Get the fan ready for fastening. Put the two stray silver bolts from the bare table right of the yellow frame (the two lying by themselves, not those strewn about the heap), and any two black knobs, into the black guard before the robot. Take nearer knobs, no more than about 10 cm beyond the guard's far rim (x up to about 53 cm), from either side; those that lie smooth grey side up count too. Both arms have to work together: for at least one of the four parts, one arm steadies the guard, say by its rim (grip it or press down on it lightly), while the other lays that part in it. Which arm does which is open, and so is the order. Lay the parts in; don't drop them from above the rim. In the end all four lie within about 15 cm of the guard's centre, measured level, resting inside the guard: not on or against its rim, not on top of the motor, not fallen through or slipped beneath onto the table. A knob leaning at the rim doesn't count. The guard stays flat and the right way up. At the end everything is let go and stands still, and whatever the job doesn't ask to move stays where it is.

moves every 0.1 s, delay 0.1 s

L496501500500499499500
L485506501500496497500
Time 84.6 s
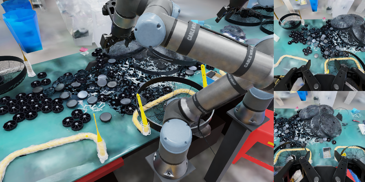C540 R620597517477588541585497553088 L477596431476587543586499551087

L469513502499491494500
L448523503498485490500
L428535505497479487500
L410550506496473484500
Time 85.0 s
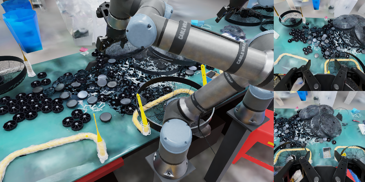C540 R620597517477588541585497553088 L471599432478588541583495556087

L396567507495468482500
L416557506496474485500
L411571506495471484500
L407587506494468484500
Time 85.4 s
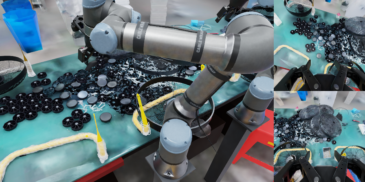C540 R620597517477588541585497553088 L449613433482593533566487574087

L426573504495474487500
L420591504494470486500
L418608503492467486500
L435590502494473489500
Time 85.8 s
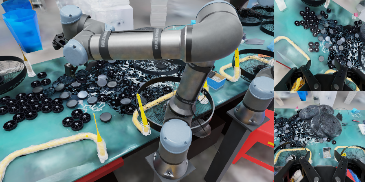C540 R620597517477588541585497553088 L429632435487596524545484588087

L434607501492470488500
L438620499491468488500
L452598499493475491500
L455610498492473491500
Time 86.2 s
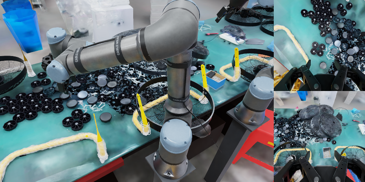C540 R620597517477588541585497553088 L413657435492598515519486597087

L461615496491473492500
L466620494491472492500
L472617493491473493500
L480602493492477494500
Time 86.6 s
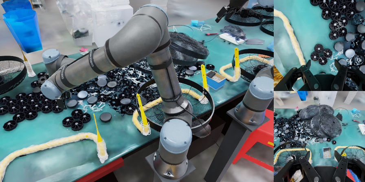C540 R620597517477588541585497553088 L403684434497600507496493600087

L487578494494483496500
L492551496496489498500
L496529498497494499500
L498515499498497500500
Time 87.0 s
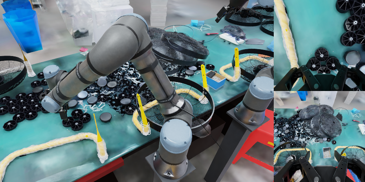C540 R620597517477588541585497553088 L399705433500600501480499598087

L499507500
L499503500
hold
hold
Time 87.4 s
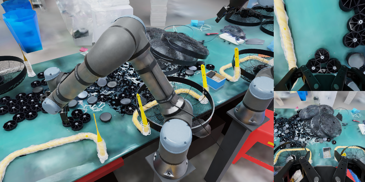C540 R620597517477588541585497553088 L399707433500600500479500598087

hold
R499501500
R498506501499498499500
R495513502499495498500
R491522503497492496500
R488531504496488494500
R485541505495485493500
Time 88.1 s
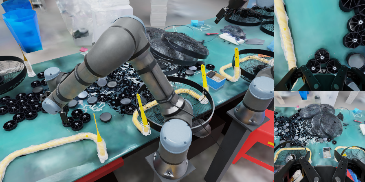C540 R619600518477589539583497556088 L398707433500600500478500598087

R483550506494481492500
R482559506493478492500
R482567505492475492500
R483574504491472493500
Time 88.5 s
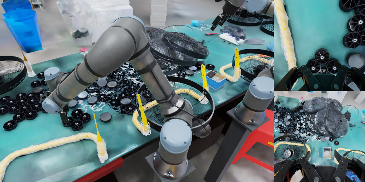C540 R615611519477592532574495568088 L398707433500600500478500598087

R484581502490470493500
R487586499490467494500
R489590496489466496500
R492593492489464498500
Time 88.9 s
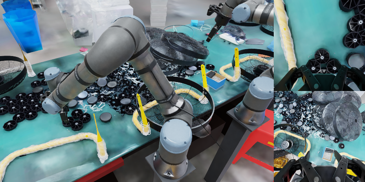C540 R611629520477595519554497584088 L398707433500600500478500598087

R496594488489464500500
R499594484489463503500
R503593479489463505500
R506591474489463508500
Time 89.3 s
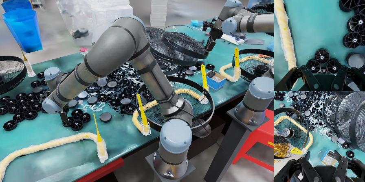C540 R609652517474597502527505596088 L398707433500600500478500598087

R508588470490464510500
R510584466491465513500
R512579463492466515500
R513573460493468517500
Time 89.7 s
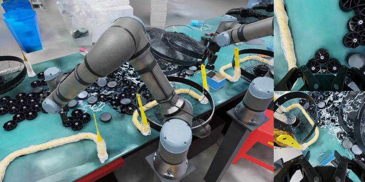C540 R611673511469594485496514599088 L398707433500600500478500598087

R514566457494470518500
R514559456495472519500
R514552455496475520500
R514545456497477520500
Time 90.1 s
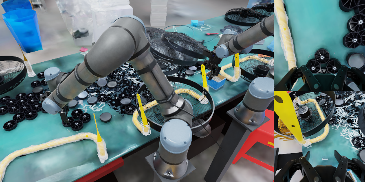C540 R614690501462588471468517593088 L398707433500600500478500598087

R513538457498480520500
R512532459499482520500
R510527462499484519500
R509522465500487518500
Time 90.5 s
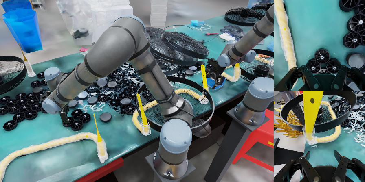C540 R617700491454580462450511586088 L398707433500600500478500598087

R507517469500489516500
R506513474501491513500
R504509479501493510500
R503506485501495507500
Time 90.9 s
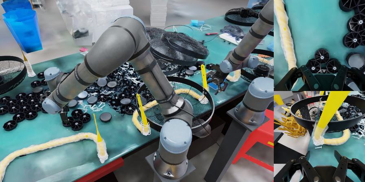C540 R618704483447573457440504580088 L398707433500600500478500598087

R502504491500497505500
R501503495500499503500
R501502497
hold
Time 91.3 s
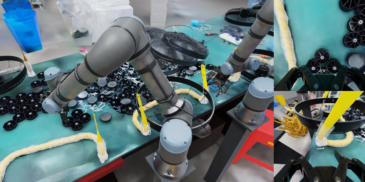C540 R619705480445571456438500578088 L398707433500600500478500598087

hold
hold
hold
hold
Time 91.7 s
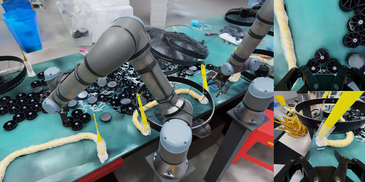C540 R619706480445571456438500578088 L398707433500600500478500598087

hold
R499500500500500500463 L499501500
R499501499500500500463
R498502499500500500463 L498502500
R498502498 L498502500
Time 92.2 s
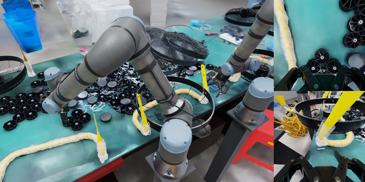C540 R619706480444571456438500578082 L398707433500600500478500598087

R498502498500500500474 L497502500
R498502497500500500489 L497503499
R498503497 L497503499
R498502498 L497503499
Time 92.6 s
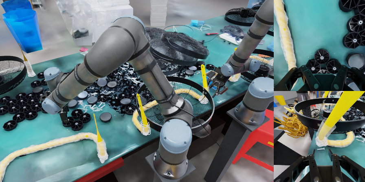C540 R619706480444571456438500578050 L398707433500600500478500598087

R498502498 L498503499
R498502498 L498503499
R498502498 L498503499
R498503498500501500500 L498504499
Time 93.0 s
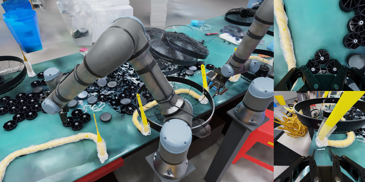C540 R618707479444571456438500578050 L398708433500600500478500598087

R497503498 L498504499
R497503498 L498504499
R497503498 L497504499500499500500
R498503498 L498504500
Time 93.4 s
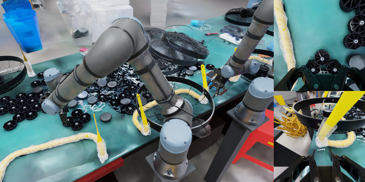C540 R618708479444571457439500579050 L397709432500600500478500598087

R498503497 L498504500
R498502497 L498503500
R497502497500501500500 L498503500
R497502498 L499503500
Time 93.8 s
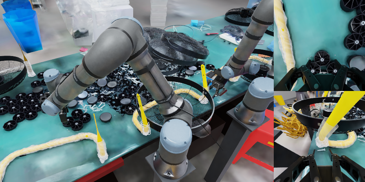C540 R617708478444571457439500579050 L397709432500600500478500598087

R497503498 L499503499
R498503498 L499503499
R498503498 L499503499
R498503498 L499503500
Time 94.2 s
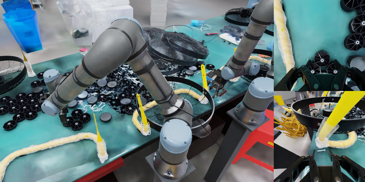C540 R617709477443570457439500580050 L397710432500600500478500597087

R497503498 L499504500
R497503498 L499504500
R497503498 L499503500
R497503498500501500500 L499503500
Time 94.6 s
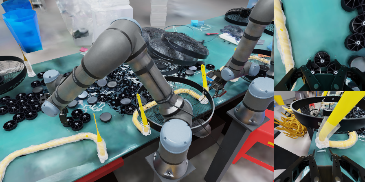C540 R616710477443570457440500580050 L396711432500600500478500597087

R497503498 L500503500
R498502498 L500503500
R498502498 L500503500
R498502498 L500503499
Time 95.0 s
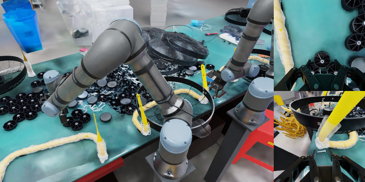C540 R616710477443570458440500580050 L396711432500600500478500597087

R498502498 L500503499
R498503498 L500503499
R498503498 L500504499
R497503498 L500504500
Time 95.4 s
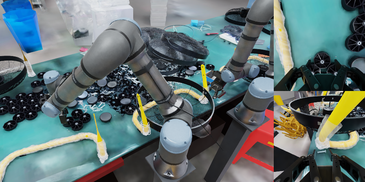C540 R615711476443570458440500580050 L396712432500600500478500597087

R497503498 L500504500
R498502499 L501503500
R498502499 L500502500
R498502499 L500502500
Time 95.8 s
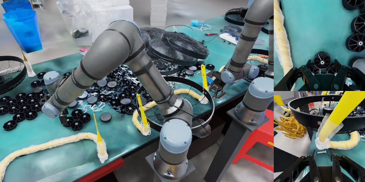C540 R615712476443570458440500580050 L396713432500600500478500597087

R498503498 L501503500
R497503498 L501503500
R497503498 L501503500
R497503498 L501503500
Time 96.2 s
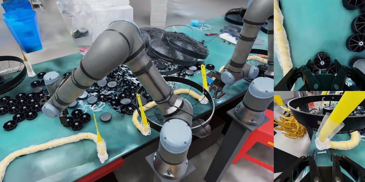C540 R615712475443570458440500580050 L396713432500600500478500597087

R498503498 L500503500
R498503499 L500503500
R498502499 L500504500
R498502499 L500504500
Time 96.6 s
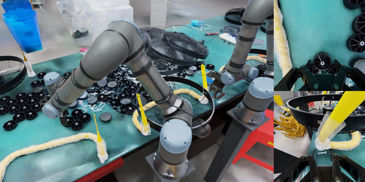C540 R614713475443570458440500580050 L396714432500600500478500597087

R498502499 L500504500
R498502498 L500504500
R498502499 L500503500
R498502499 L501503500
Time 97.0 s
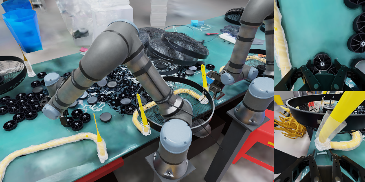C540 R614713475443570458440500580050 L396715432500600500478500597087

R498502499 L501503500
R498502499 L501504500
R499502499 L501504500
R499501499 L501504500
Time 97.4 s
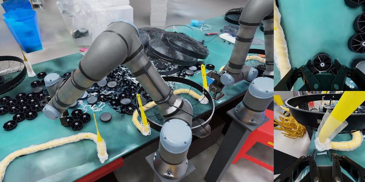C540 R613714475443570458440500580050 L396716432500600500478500597087

L501503500
R499501499
hold
hold
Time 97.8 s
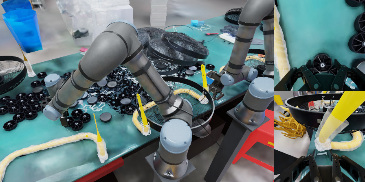C540 R613714475443570458440500580050 L396717432500600500478500597087

R499501500
R500501500
R500501500
R500501500
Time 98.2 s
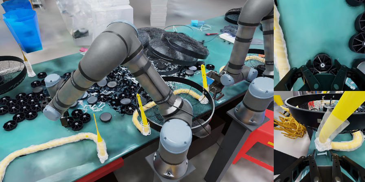C540 R613715474443570458440500580050 L396717432500600500478500597087

R500501500
R500501501
R500501501
R500501501
R499502501
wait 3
R499501501
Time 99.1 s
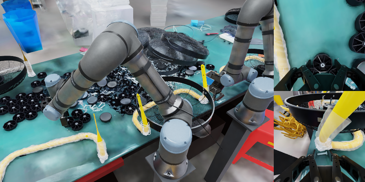C540 R613715474443570458440500580050 L396717432500600500478500597087

hold
R500501500
hold
R500501500
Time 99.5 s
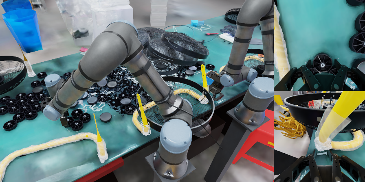C540 R613716474443570458440500580050 L396717432500600500478500597087

hold
hold
R500501500
hold
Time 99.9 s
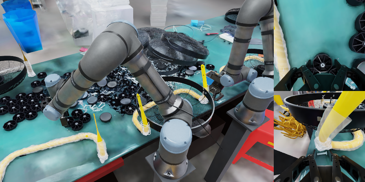C540 R613716474443570458440500580050 L396717432500600500478500597087

hold
R500501500
hold
R500501500
R500501500
R500500500
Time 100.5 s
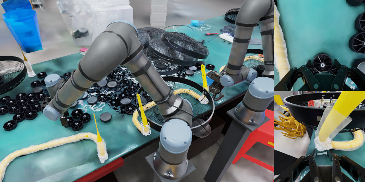C540 R613716474443570458440500580051 L396717432500600500478500597087

hold
R500499500
R501498500
R501497500
R501497501
R501498501
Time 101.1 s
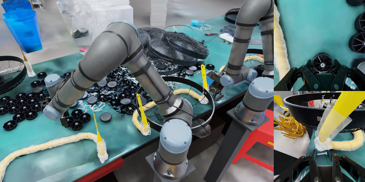C540 R613716474443570458440500580051 L396717432500600500478500597087

hold
hold
hold
hold
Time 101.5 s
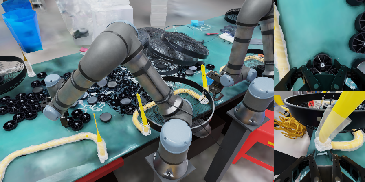C540 R613715474443570458440500580051 L396717432500600500478500597087

R501498500
R501498500
R500498500
hold
R500499500500500500460 L500500500500500499460
R500499499500500500460 L500500500500500499460
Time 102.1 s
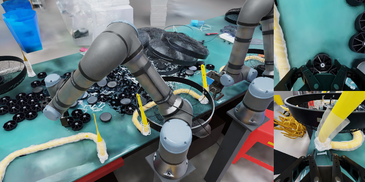C540 R613715475443570458440500580051 L396717432500600500478500597087

R500500499500500500460 L500500500500500499460
hold
R502499500500500500461 L500499499500500500460
R503497501500500500464 L500497499500500500460
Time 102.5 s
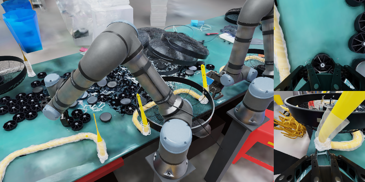C540 R613715475443571458440499580036 L396716432500600500478500597063

R506493503500500500464 L500491499500500500460
R509489506500500500464 L500485499500500500460
R513482510 L507477501
R516476512 L514472503
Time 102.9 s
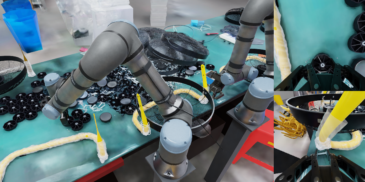C540 R614713475443571458440499580036 L396715432500600500478501597063

R516468512500501499490 L525470505
R514462511499502499490 L534469508
R508462516499508496490 L538470509500500501490
R504463521499515493490 L540472509
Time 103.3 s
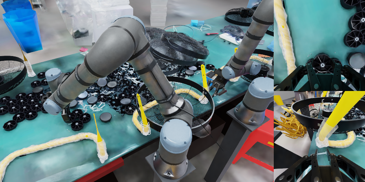C540 R618707478443571458441500581036 L401708433500600500478500597063

R497461532499521490490 L548468510
R493459542499525488490 L555465512
R487454548499528487490 L563460513
R482450552499529486490 L568458513500500501490
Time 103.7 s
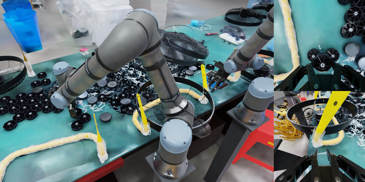C540 R618697485443575466454505589036 L412700436500600500478500598063

R477446551499530486490 L571456513
R474444550499530486490 L572455513499500502490
R469442546499530486490 L573455513
R466440542499530486490 L574455512
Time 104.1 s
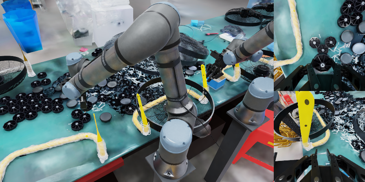C540 R613685498446581480478510597036 L428689439499600500478500598063

R461439536499530486490 L574455512
R458438530499530486490 L574455511500500501490
R454438523499530486490 L574455511
R452438517499530487490 L574455510500501502490
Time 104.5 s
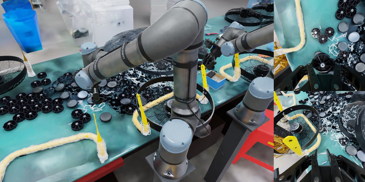C540 R605671507452588491504512599036 L446678442498600499478500598063

R449439509499530487490 L575455509
R447440504499530487490 L575455508
R447443497499530487490 L572456507
R448446493499530486490 L570457506
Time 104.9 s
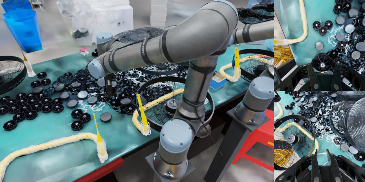C540 R593656511462593501530511595036 L463667445496600499479500598063

R456455491499528487490 L559464505
R463463490499527487490 L549470504499500501490
R475475492500520491490 L533480502
R484485494500514494490 L520487501
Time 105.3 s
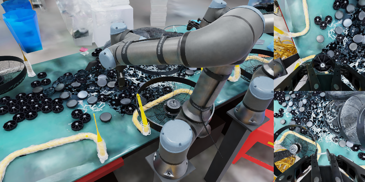C540 R582645509474596508553507585036 L478658446496600499479500598063

R491493496500508496490 L511493500
R495497498500504498490 L505497500
R497499499 L502499500
R498500499
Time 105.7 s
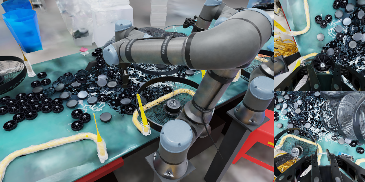C540 R579642508479597510560505580036 L482655446496600499479500598063

hold
hold
hold
hold
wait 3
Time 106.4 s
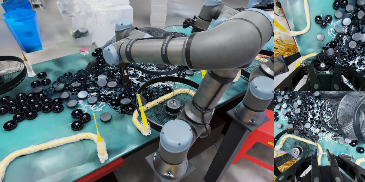C540 R579642508479597510561505579036 L482655446495600499479500598063

hold
R499505499 L504503501
R498509497500502499490 L509505501
R497514495 L513508502
R497518493500503498490 L516509503500500501490
R496520493500504498490 L517510503
R496521492500504498490 L517510503
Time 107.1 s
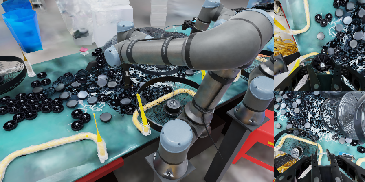C540 R578645507480597510562505578036 L484657447495600498479500598063

R496521492500504498490 L517511503500501502490
R496521492500504498490 L517511503
R495521491499504498490 L517511503
R495521491499504498490 L518511502
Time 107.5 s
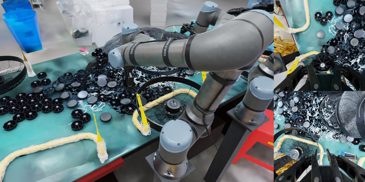C540 R577650505482598511565504576036 L488660447494600498479500598063

R495521491499504498490 L517511502
R495521491500504498490 L517511502
R495521491500504498490 L517512501500500501490
R495521491500503498490 L517512501
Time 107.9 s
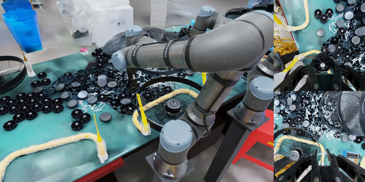C540 R575654503484598511567503574036 L492663448493600498479500598063

R495521491500503498490 L517512501
R495521491500503498490 L517512501500501502490
R495520491500504498490 L517513500
R495520491500504498490 L517513500
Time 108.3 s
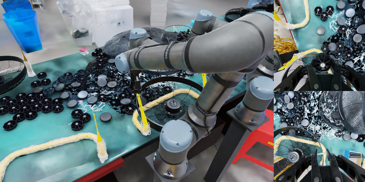C540 R574659501485598511569502572036 L496666448493600498480500598063

R495520491500504498490 L516513500
R495520490500504498490 L516513500
R495520490500504498490 L516513500
R495520490500504498490 L516514500500500501490
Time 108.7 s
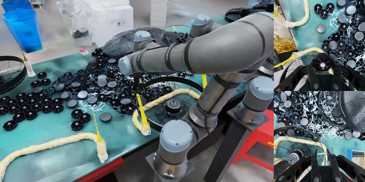C540 R573664499487598512572501570036 L500669448492600498480500598063

R495521490500504498490 L516515499
R495521490500504498490 L516515499499500502490
R495522490500504498490 L517516499
R495520490500503498490 L515514499
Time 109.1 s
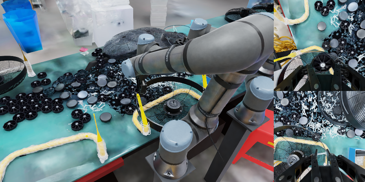C540 R571668497489599512574500567036 L504672448491600498480500598063

R495520491499503498490 L515514499
R495519491499503498490 L514514499
R495519491499504498490 L514514498500501501490
R495519490500504498490 L514515498
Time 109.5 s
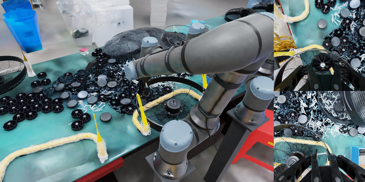C540 R570673494491599512576499565036 L507676447490599498480500598063

R495520490500504498490 L514515498
R495520490500504498490 L514515498
R495520490500504498490 L514515498500500501490
R495520490500504498490 L514515498
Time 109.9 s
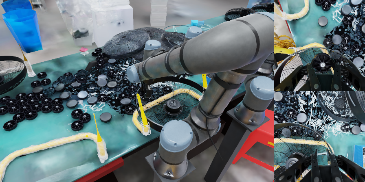C540 R568677492493599512578498563036 L510680447489599498481500598063

R495520490500504498490 L514516498500500502490
R494520490500504498490 L513516498
R494520490500504499490 L513516497
R495520490500504499490 L513516497
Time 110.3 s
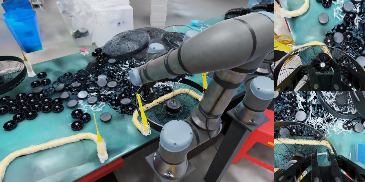C540 R567682490495599512580497560036 L513683446488599498481500598063

R495520490500503498490 L513517497500501501490
R495519490500503498490 L512517497
R495520490500503498490 L512517497
R495520491500504498490 L512517497
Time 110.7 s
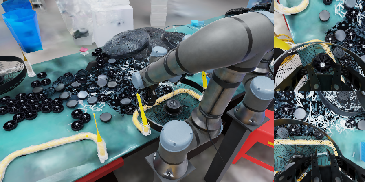C540 R565687487496599512581496558036 L516687445487599498481500598063

R495520491500504498490 L511517497
R495520491500504498490 L511518498
R495520491500504498490 L510518498
R495520491500504498490 L510518498
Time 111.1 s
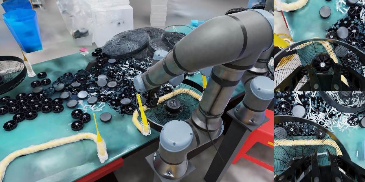C540 R563691485498599512583495555036 L519692445487599498481500598063

R496520491500504498490 L509518498
R496520492500504498490 L509519498
R496521492500504498490 L508519498
R496521493499504498490 L507520498
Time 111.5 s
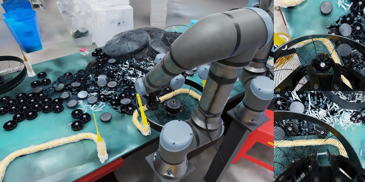C540 R562696483500599512585493553036 L521696444487599498481500598063

R497522494499503498490 L505520498
R498522495499503498490 L504520499
R498521496 L503519499
R499520497 L502519500
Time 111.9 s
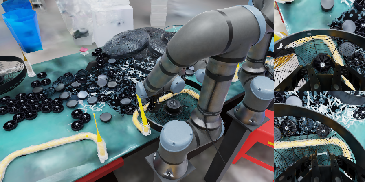C540 R561701482502599512586492550036 L522701444487599498481500598063

R499515498 L501514500
R500511499 L501510500
R501507499500501500518 L501505500500500500524
R501504500500500500518 L501502500500500500524
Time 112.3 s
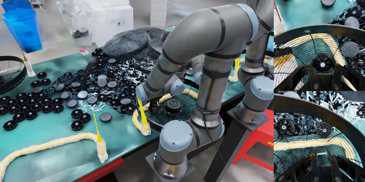C540 R561705481503599512587492549036 L522705444487599498481500598063

R502493500500500500518 L501492500500500500524
R502483500500500500518 L501482500500500500524
R502470501500504500516 L499470502499507499524
R501460502500508501500 L497461504498514497510
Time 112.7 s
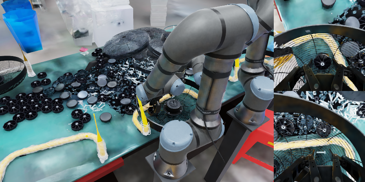C540 R561704481503599511587492549053 L523704443487599498482500598082

R502453507499513502500 L490456509498521495500
R504449511499516502500 L484454513497526494500
R507448519499518502494 L475454517497529493500
R510447525498519502494 L467455519497530492500
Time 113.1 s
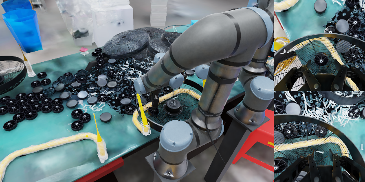C540 R561694483503599511591493541054 L521694445490599497497502600087

R514450533498520502492 L460458517497530492500
R517452538498520503490 L455459515497531492500
R520455542498520503500 L451461508497531492500
R522458544498521503500 L449462503497531492500
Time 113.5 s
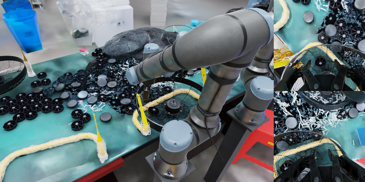C540 R564682490503600509596495526047 L512684449496600496522505597087

R522462543499521502500 L451465496497531492500
R522466541499520502500 L454467492497530492500
R519472534499520502500 L463473490497529493500
R517477528499519502500 L470477490497528493500
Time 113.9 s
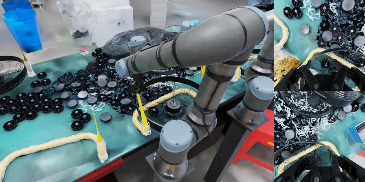C540 R569672500502600507600497509044 L500676449501600494547505588087

R512484519499514502500 L480484492498521495500
R508490512499510501500 L488490495499514496500
R504494507499505501500 L494494497500508498500
R502497503 L497497499500504499500
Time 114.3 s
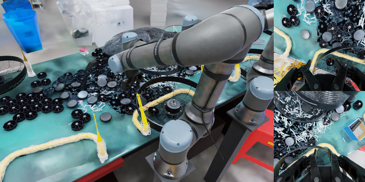C540 R572668505502600506600498497044 L494672447504600491562504578087

R501498502 L499498500
L499498500
hold
hold
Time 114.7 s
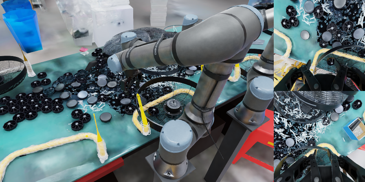C540 R573668506502600506600499495044 L494671447504599491564504576087

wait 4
L495503501
L481512502500504499500
L462527501499508498500
L440544499498513497500
L422560495497517496500
L410573488497520495500
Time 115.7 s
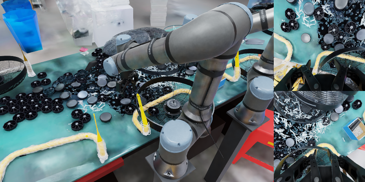C540 R573668506501600506600499495044 L486676447505599490569504572087

L406581480497521495500
L411582474498521494500
L424575472498519495500
L443560475499514496500
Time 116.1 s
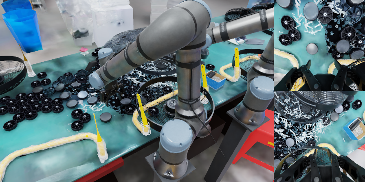C540 R573668506501600506600499495044 L464694444507599487580502560087

L463541482499509497500
L479525489500505498500
L489514494500503499500
L495507497
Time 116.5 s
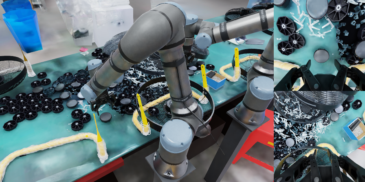C540 R573668506501600506600499495044 L453705439509599485585500552087

L498504499
L499503499
L500502500
hold
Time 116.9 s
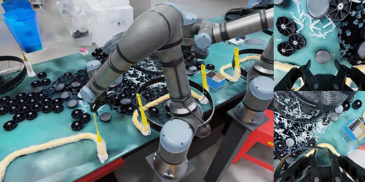C540 R573667506501600506600499495044 L452707439509599485586500551087

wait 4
R506507502
R523524507500502500500
R549549513500504500500
R579573516500506500500
R606589513499508500500
R590573509499507500500
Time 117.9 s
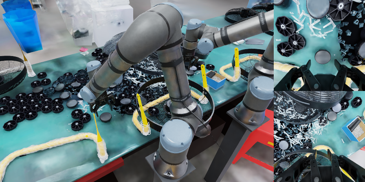C540 R582677509501600506600499493044 L452707439509599485586500551087

R602574500499507501500
R605568490499507501500
R604563483499507501500
R589550481500506501500
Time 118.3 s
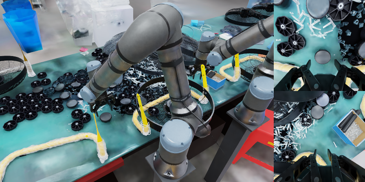C540 R607696510501600505599500487044 L452707439509599485586500551087

R562533484500504500500
R538519489
R520510493
R510505497
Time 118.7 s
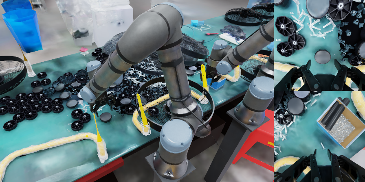C540 R623705506501600505599500483044 L452707439509599485586500551087

R506503498
R503501499
R502501499
hold
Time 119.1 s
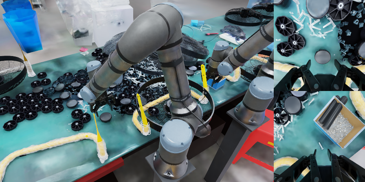C540 R625706505501600505598500483044 L452707439509598485586500551087

hold
R502505500500500500487 L500503500
R502509499499500500487 L501506500
R502513499499500500487 L501510501
R502515499 L501512501
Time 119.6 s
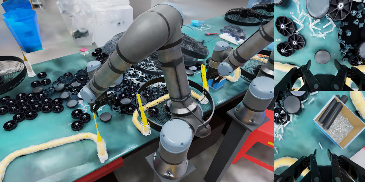C540 R625707505501600505598500483039 L452707439509599485586500551087

R501517499 L501514501
R501517499 L501514501
R501518499 L501515501
R501518499 L501515501
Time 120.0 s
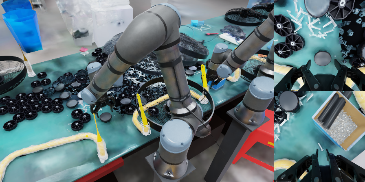C540 R625711505501600505598500483031 L452710439509599485586500551087

R501515500 L501515500
R501513500 L501515500
R501510500 L501514500
R501507500 L501514500
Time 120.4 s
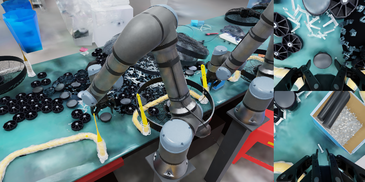C540 R625714505501600504598500483031 L452713439509599485586500551087

R501505499500500500470 L501510500500500500460
R501503499500500500470 L500507500500500500460
R500502499500500500470 L500505500500500500460
L500503500
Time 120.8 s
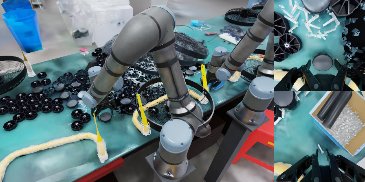C540 R626716505501600505598500483025 L453716439509599485586500551083

R500492500499500500481 L500493500500500500460
R500483500499500500488 L500483500500500500460
R493474503500501500488 L504470501501500501460
R486467507500502500488 L507460503502500502460
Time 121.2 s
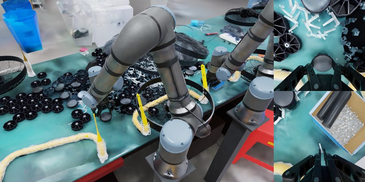C540 R626714505501600504598499483012 L453715439509598485586500551064

R471458512500503501490 L521448507504500503490
R458451516501503501490 L536440511505500503490
R447445517501504501490 L551436514506500504490
R440441516501504500490 L561435516507500504490
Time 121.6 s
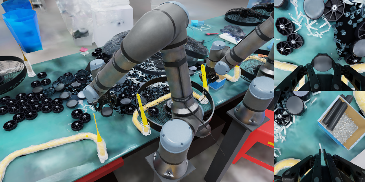C540 R620705507501600504598500481012 L457703440507599488586501551064

R452454512 L550451512505500504490
R450453508 L555453513506500504490
R448451505500503500490 L559453514506500504490
R442447500500503500490 L567450515506500504490
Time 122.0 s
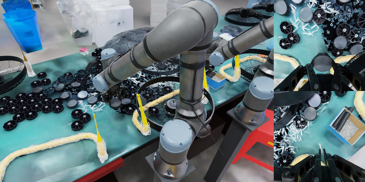C540 R607693510501600505598500478012 L470689444503600493586501551064

R437442495501504501490 L574447516507500504490
R450455495 L559460512505500503490
R451454488501503501490 L560460512505500503490
R451454482 L562460512505500504490
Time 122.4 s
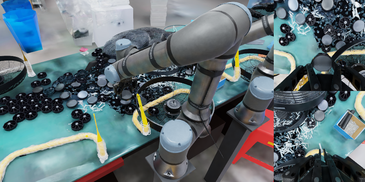C540 R593681510501600505597500475012 L486677447500600498586501551064

R455458479500503500490 L558462512506500504490
R459462478500503500490 L554465511506500504490
R471473483 L539475507505500503490
R482482488 L525485504503500502490
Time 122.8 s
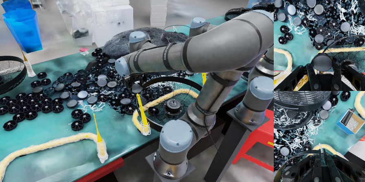C540 R583671506501600505596500473012 L499668450496600502586502551064

R490489493 L514492502
R495494497 L507497501
R497497499 L503499501
R499498500
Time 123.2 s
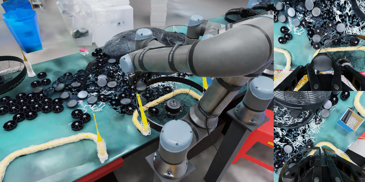C540 R579668504501600505596500472012 L504665451495600504586502551064

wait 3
L504506506
L516522521
L534545539
L556569554
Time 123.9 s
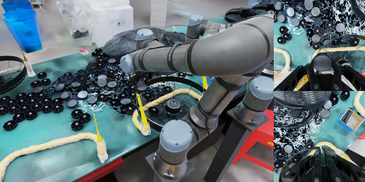C540 R579668504501600505596500472012 L506667453495600504586502551064

L575586558
L564571545
L567570537
L556556525
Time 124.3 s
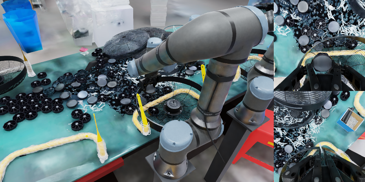C540 R579668504501600505596501472012 L520684465495600504586502551064

L541540516
L526526509
L514514504
L507507502
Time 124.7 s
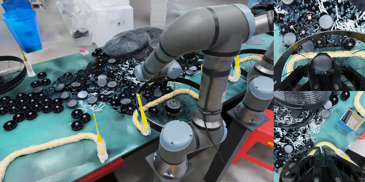C540 R579668504501600505596501472012 L531695470495600504586502551064

L503504500
L502502500
hold
hold
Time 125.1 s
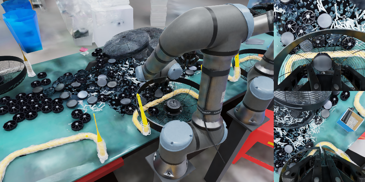C540 R579668504501600505596501472012 L532696470495600504586502551064

hold
L500506501
L499512502
L499518503
L499517503
L500519503
L500520502
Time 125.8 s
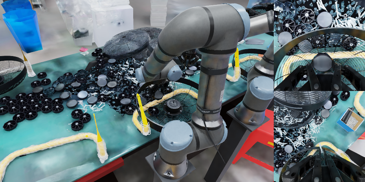C540 R579668504501600505596501472012 L532700471495600504586502551064

L500522501
L500518501
L500512500
L500507500
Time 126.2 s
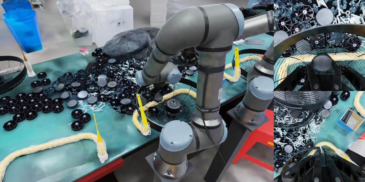C540 R579668504501600505596501472012 L532704471495600504586502551064

L500504500500500500523
L500502500500500500523
L499495500500502500523
L499488500500503500523
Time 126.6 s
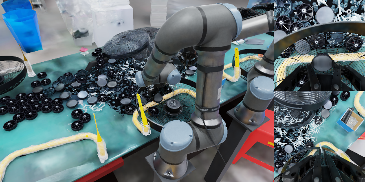C540 R579668504501600505596501472012 L532706471495600504586502551064

L499482500500505500523
L499482501500504500509
L498481502500508500500
L496481502500512500500
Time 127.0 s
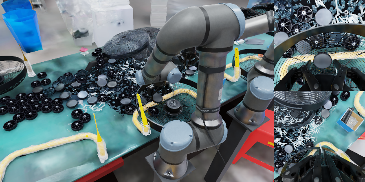C540 R579668504501600505596501472012 L532703471495600504588502548087

L495480503500516500491
L494479504499518500491
L493479505499519500484
L492479505499520499484
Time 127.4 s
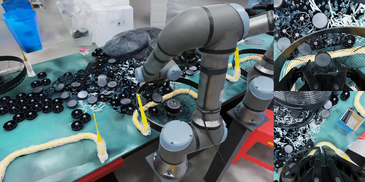C540 R579668504501600505596501472012 L531698472496600504593502538085

L491479505499520499481
L491480505499520499487
L490480506499520500482
L490480506499520500487
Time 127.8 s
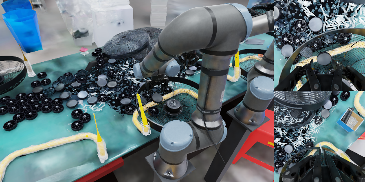C540 R579668504501600505596501472012 L529693473497600504598502522069

L490480507499520500483
L489481507499520500487
L489481507499520500483
L488482507499521499487
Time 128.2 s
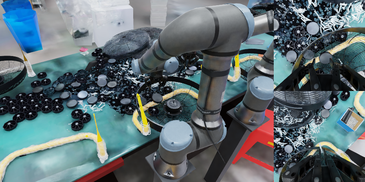C540 R579668504501600505596501472012 L527689474497600503600502505056

R497502496501502500490 L487482508499521499487
R495504492501503500490 L487483508499521499491
R493506488501504500490 L486484509499520500494
R491508485501505500490 L485485509499520500500
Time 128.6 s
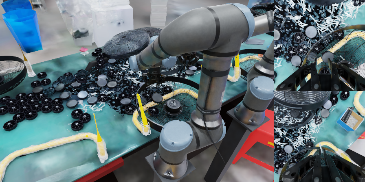C540 R579668503501600506596501470012 L524685476499600502599502487044

R490509484501505500490 L484487510499520500500
R490510484501505501490 L483489510499520500500
R490510484501505501490 L482493511499520500500
R490511484501506501490 L482495511499520499500
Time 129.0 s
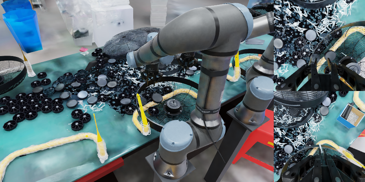C540 R577670499501600506594501467012 L521682478499600502596502471042

R490511484501506500490 L482499512499520499500
R490512484501506500490 L482501512499520499500
R490512484501506500490 L482504511499521499500
R490513485501505500490 L483507511499521500500
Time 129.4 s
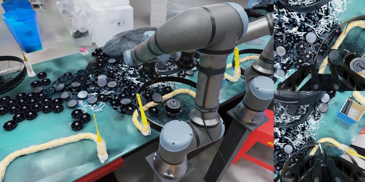C540 R574673496501600507592502462012 L517682481500600501589501455042

R490513485501505500490 L485510509499519500500
R491513486501505500490 L487513508499518500500
R491514486501505500490 L491516506500513500500
R491514486501506501490 L493517504500509500500
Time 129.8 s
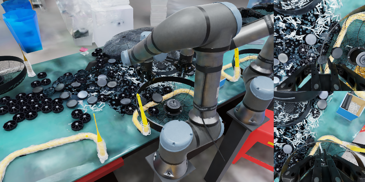C540 R572676492502600508591502458012 L514684483500600500581500441042

R491515486501506501490 L496514502500505500460
R490516486501506501490 L498510501500502500460
R490517486501506500490 L499506500500501500460
R490518486501506500490 L499503500
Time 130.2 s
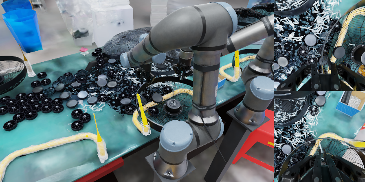C540 R570680489501600508588503453012 L513687484500600500577500437037

R490518486501506500490 L499501500500500500466
R492515488501505500490 L499500500500500500482
R492515489501505500490 L499500500500500500493
R492516490501505500490 L499500500500500500493
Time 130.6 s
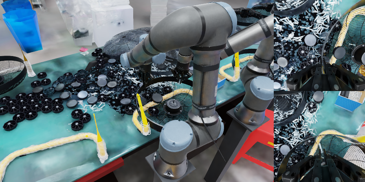C540 R568684486502600509586503449012 L513688484500600500577500437007

R492518489501506500490 L499500500500500500493
R492519489501506501490
R491520489501506501490
R491520488501506501490
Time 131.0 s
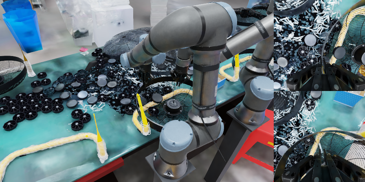C540 R566688483502600510583503445012 L513688484500600500577500437007

R491520489501506500490
R492520489501506500490
R492521490501506500490
R492521490501506500490
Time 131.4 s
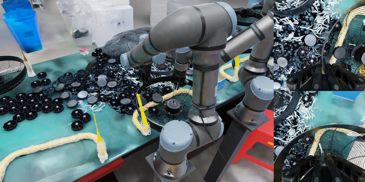C540 R564693481502599510580504441012 L513688484500600500577500437007

R493519492501506500490
R494519492501506500490
R494520493501506501490
R494521494501506501490
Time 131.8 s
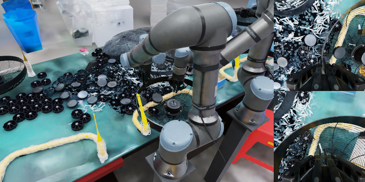C540 R562698479503599511577505437012 L513688484500600500577500437007

R495519495501505501490
R496519496501503500490
R497518497
R498514498
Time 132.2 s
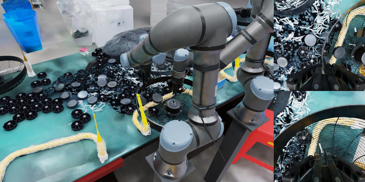C540 R561702478503599511574505433012 L513688484500600500577500437007

R499509499
R499505500500500500518
R500502500500500500518
R500501500500500500518
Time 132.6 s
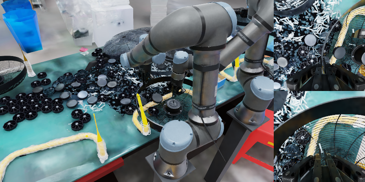C540 R561705477503599512574505433012 L513688484500600500577500437007

R500500500500500500518
R500498500500500500513
R499495500
R499489500
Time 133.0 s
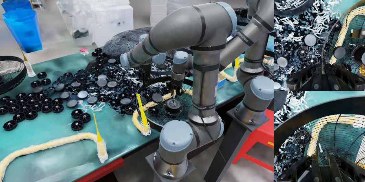C540 R561705477503599512574505433030 L513688484500600500577500437007

R499483500
R498479500
R498480500
R498479500 L499500500500500500538
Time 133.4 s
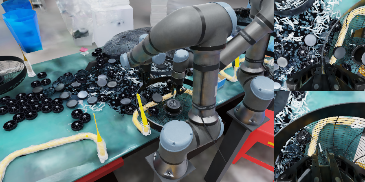C540 R561702477504599512574505433030 L513688484500600500577500437007

R498479500 L499500500500500500538
R499476500 L499490500500500500538
R499473500 L499481500500500500538
R499464500500500501525 L500462500500500500540
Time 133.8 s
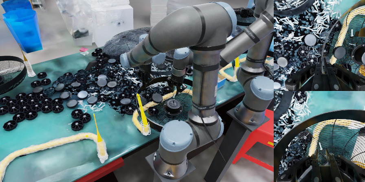C540 R561697477504599512574505433030 L512687484500600500577500437020

R499455500500500501525 L500446500500500500535
R499447500500500501540 L500432500500500500540
R499441500500500501540 L500424500500500500540
R499439500500500500540 L500421500500500500539
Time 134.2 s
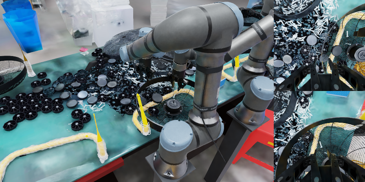C540 R561688477503599512574505433048 L512676484500600500577500437053

R499439500500500500533 L500420499500500500530
R499447500500500500523 L500431499500500500517
R499455500500500500518 L501442499
R499469500500500501510 L501460499
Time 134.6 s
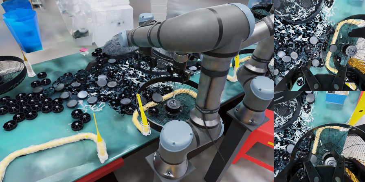C540 R561674477504599512574505433082 L512658484500600500577500437086

R499480500 L501474499
R499489500 L501485500
R499494500 L500492500
R499496500 L500496500
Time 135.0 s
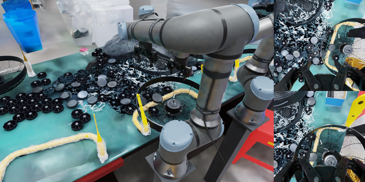C540 R561669477503599512574505433088 L512651484500600500577499437087

R499497500 L500497500
R499497500 L500498500
R499498500 L500498500
R499498500
R499498500
R499498500
R499498500
R499498500
hold
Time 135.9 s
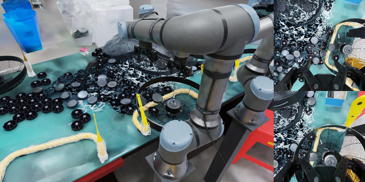C540 R561668477503599512574506433088 L512650484500600500577500437087

hold
hold
hold
hold
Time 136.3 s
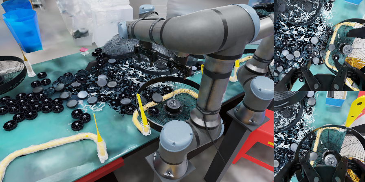C540 R561668477503599512574506433088 L512650484500600500577500437087

hold
hold
hold
hold
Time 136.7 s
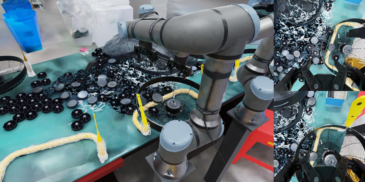C540 R561668477503599512574506433088 L512650484500600500577500437087

hold
hold
hold
hold
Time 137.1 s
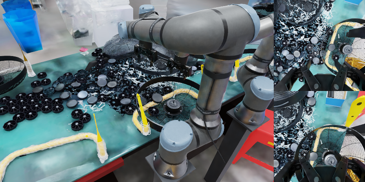C540 R561668477503599512574506433088 L512650484500600500577500437087

hold
hold
hold
hold
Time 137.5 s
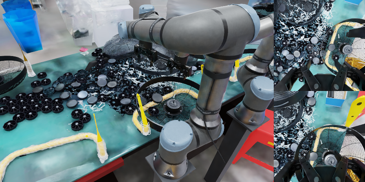C540 R561668477503599512574506433088 L512650484500600500577500437087

done
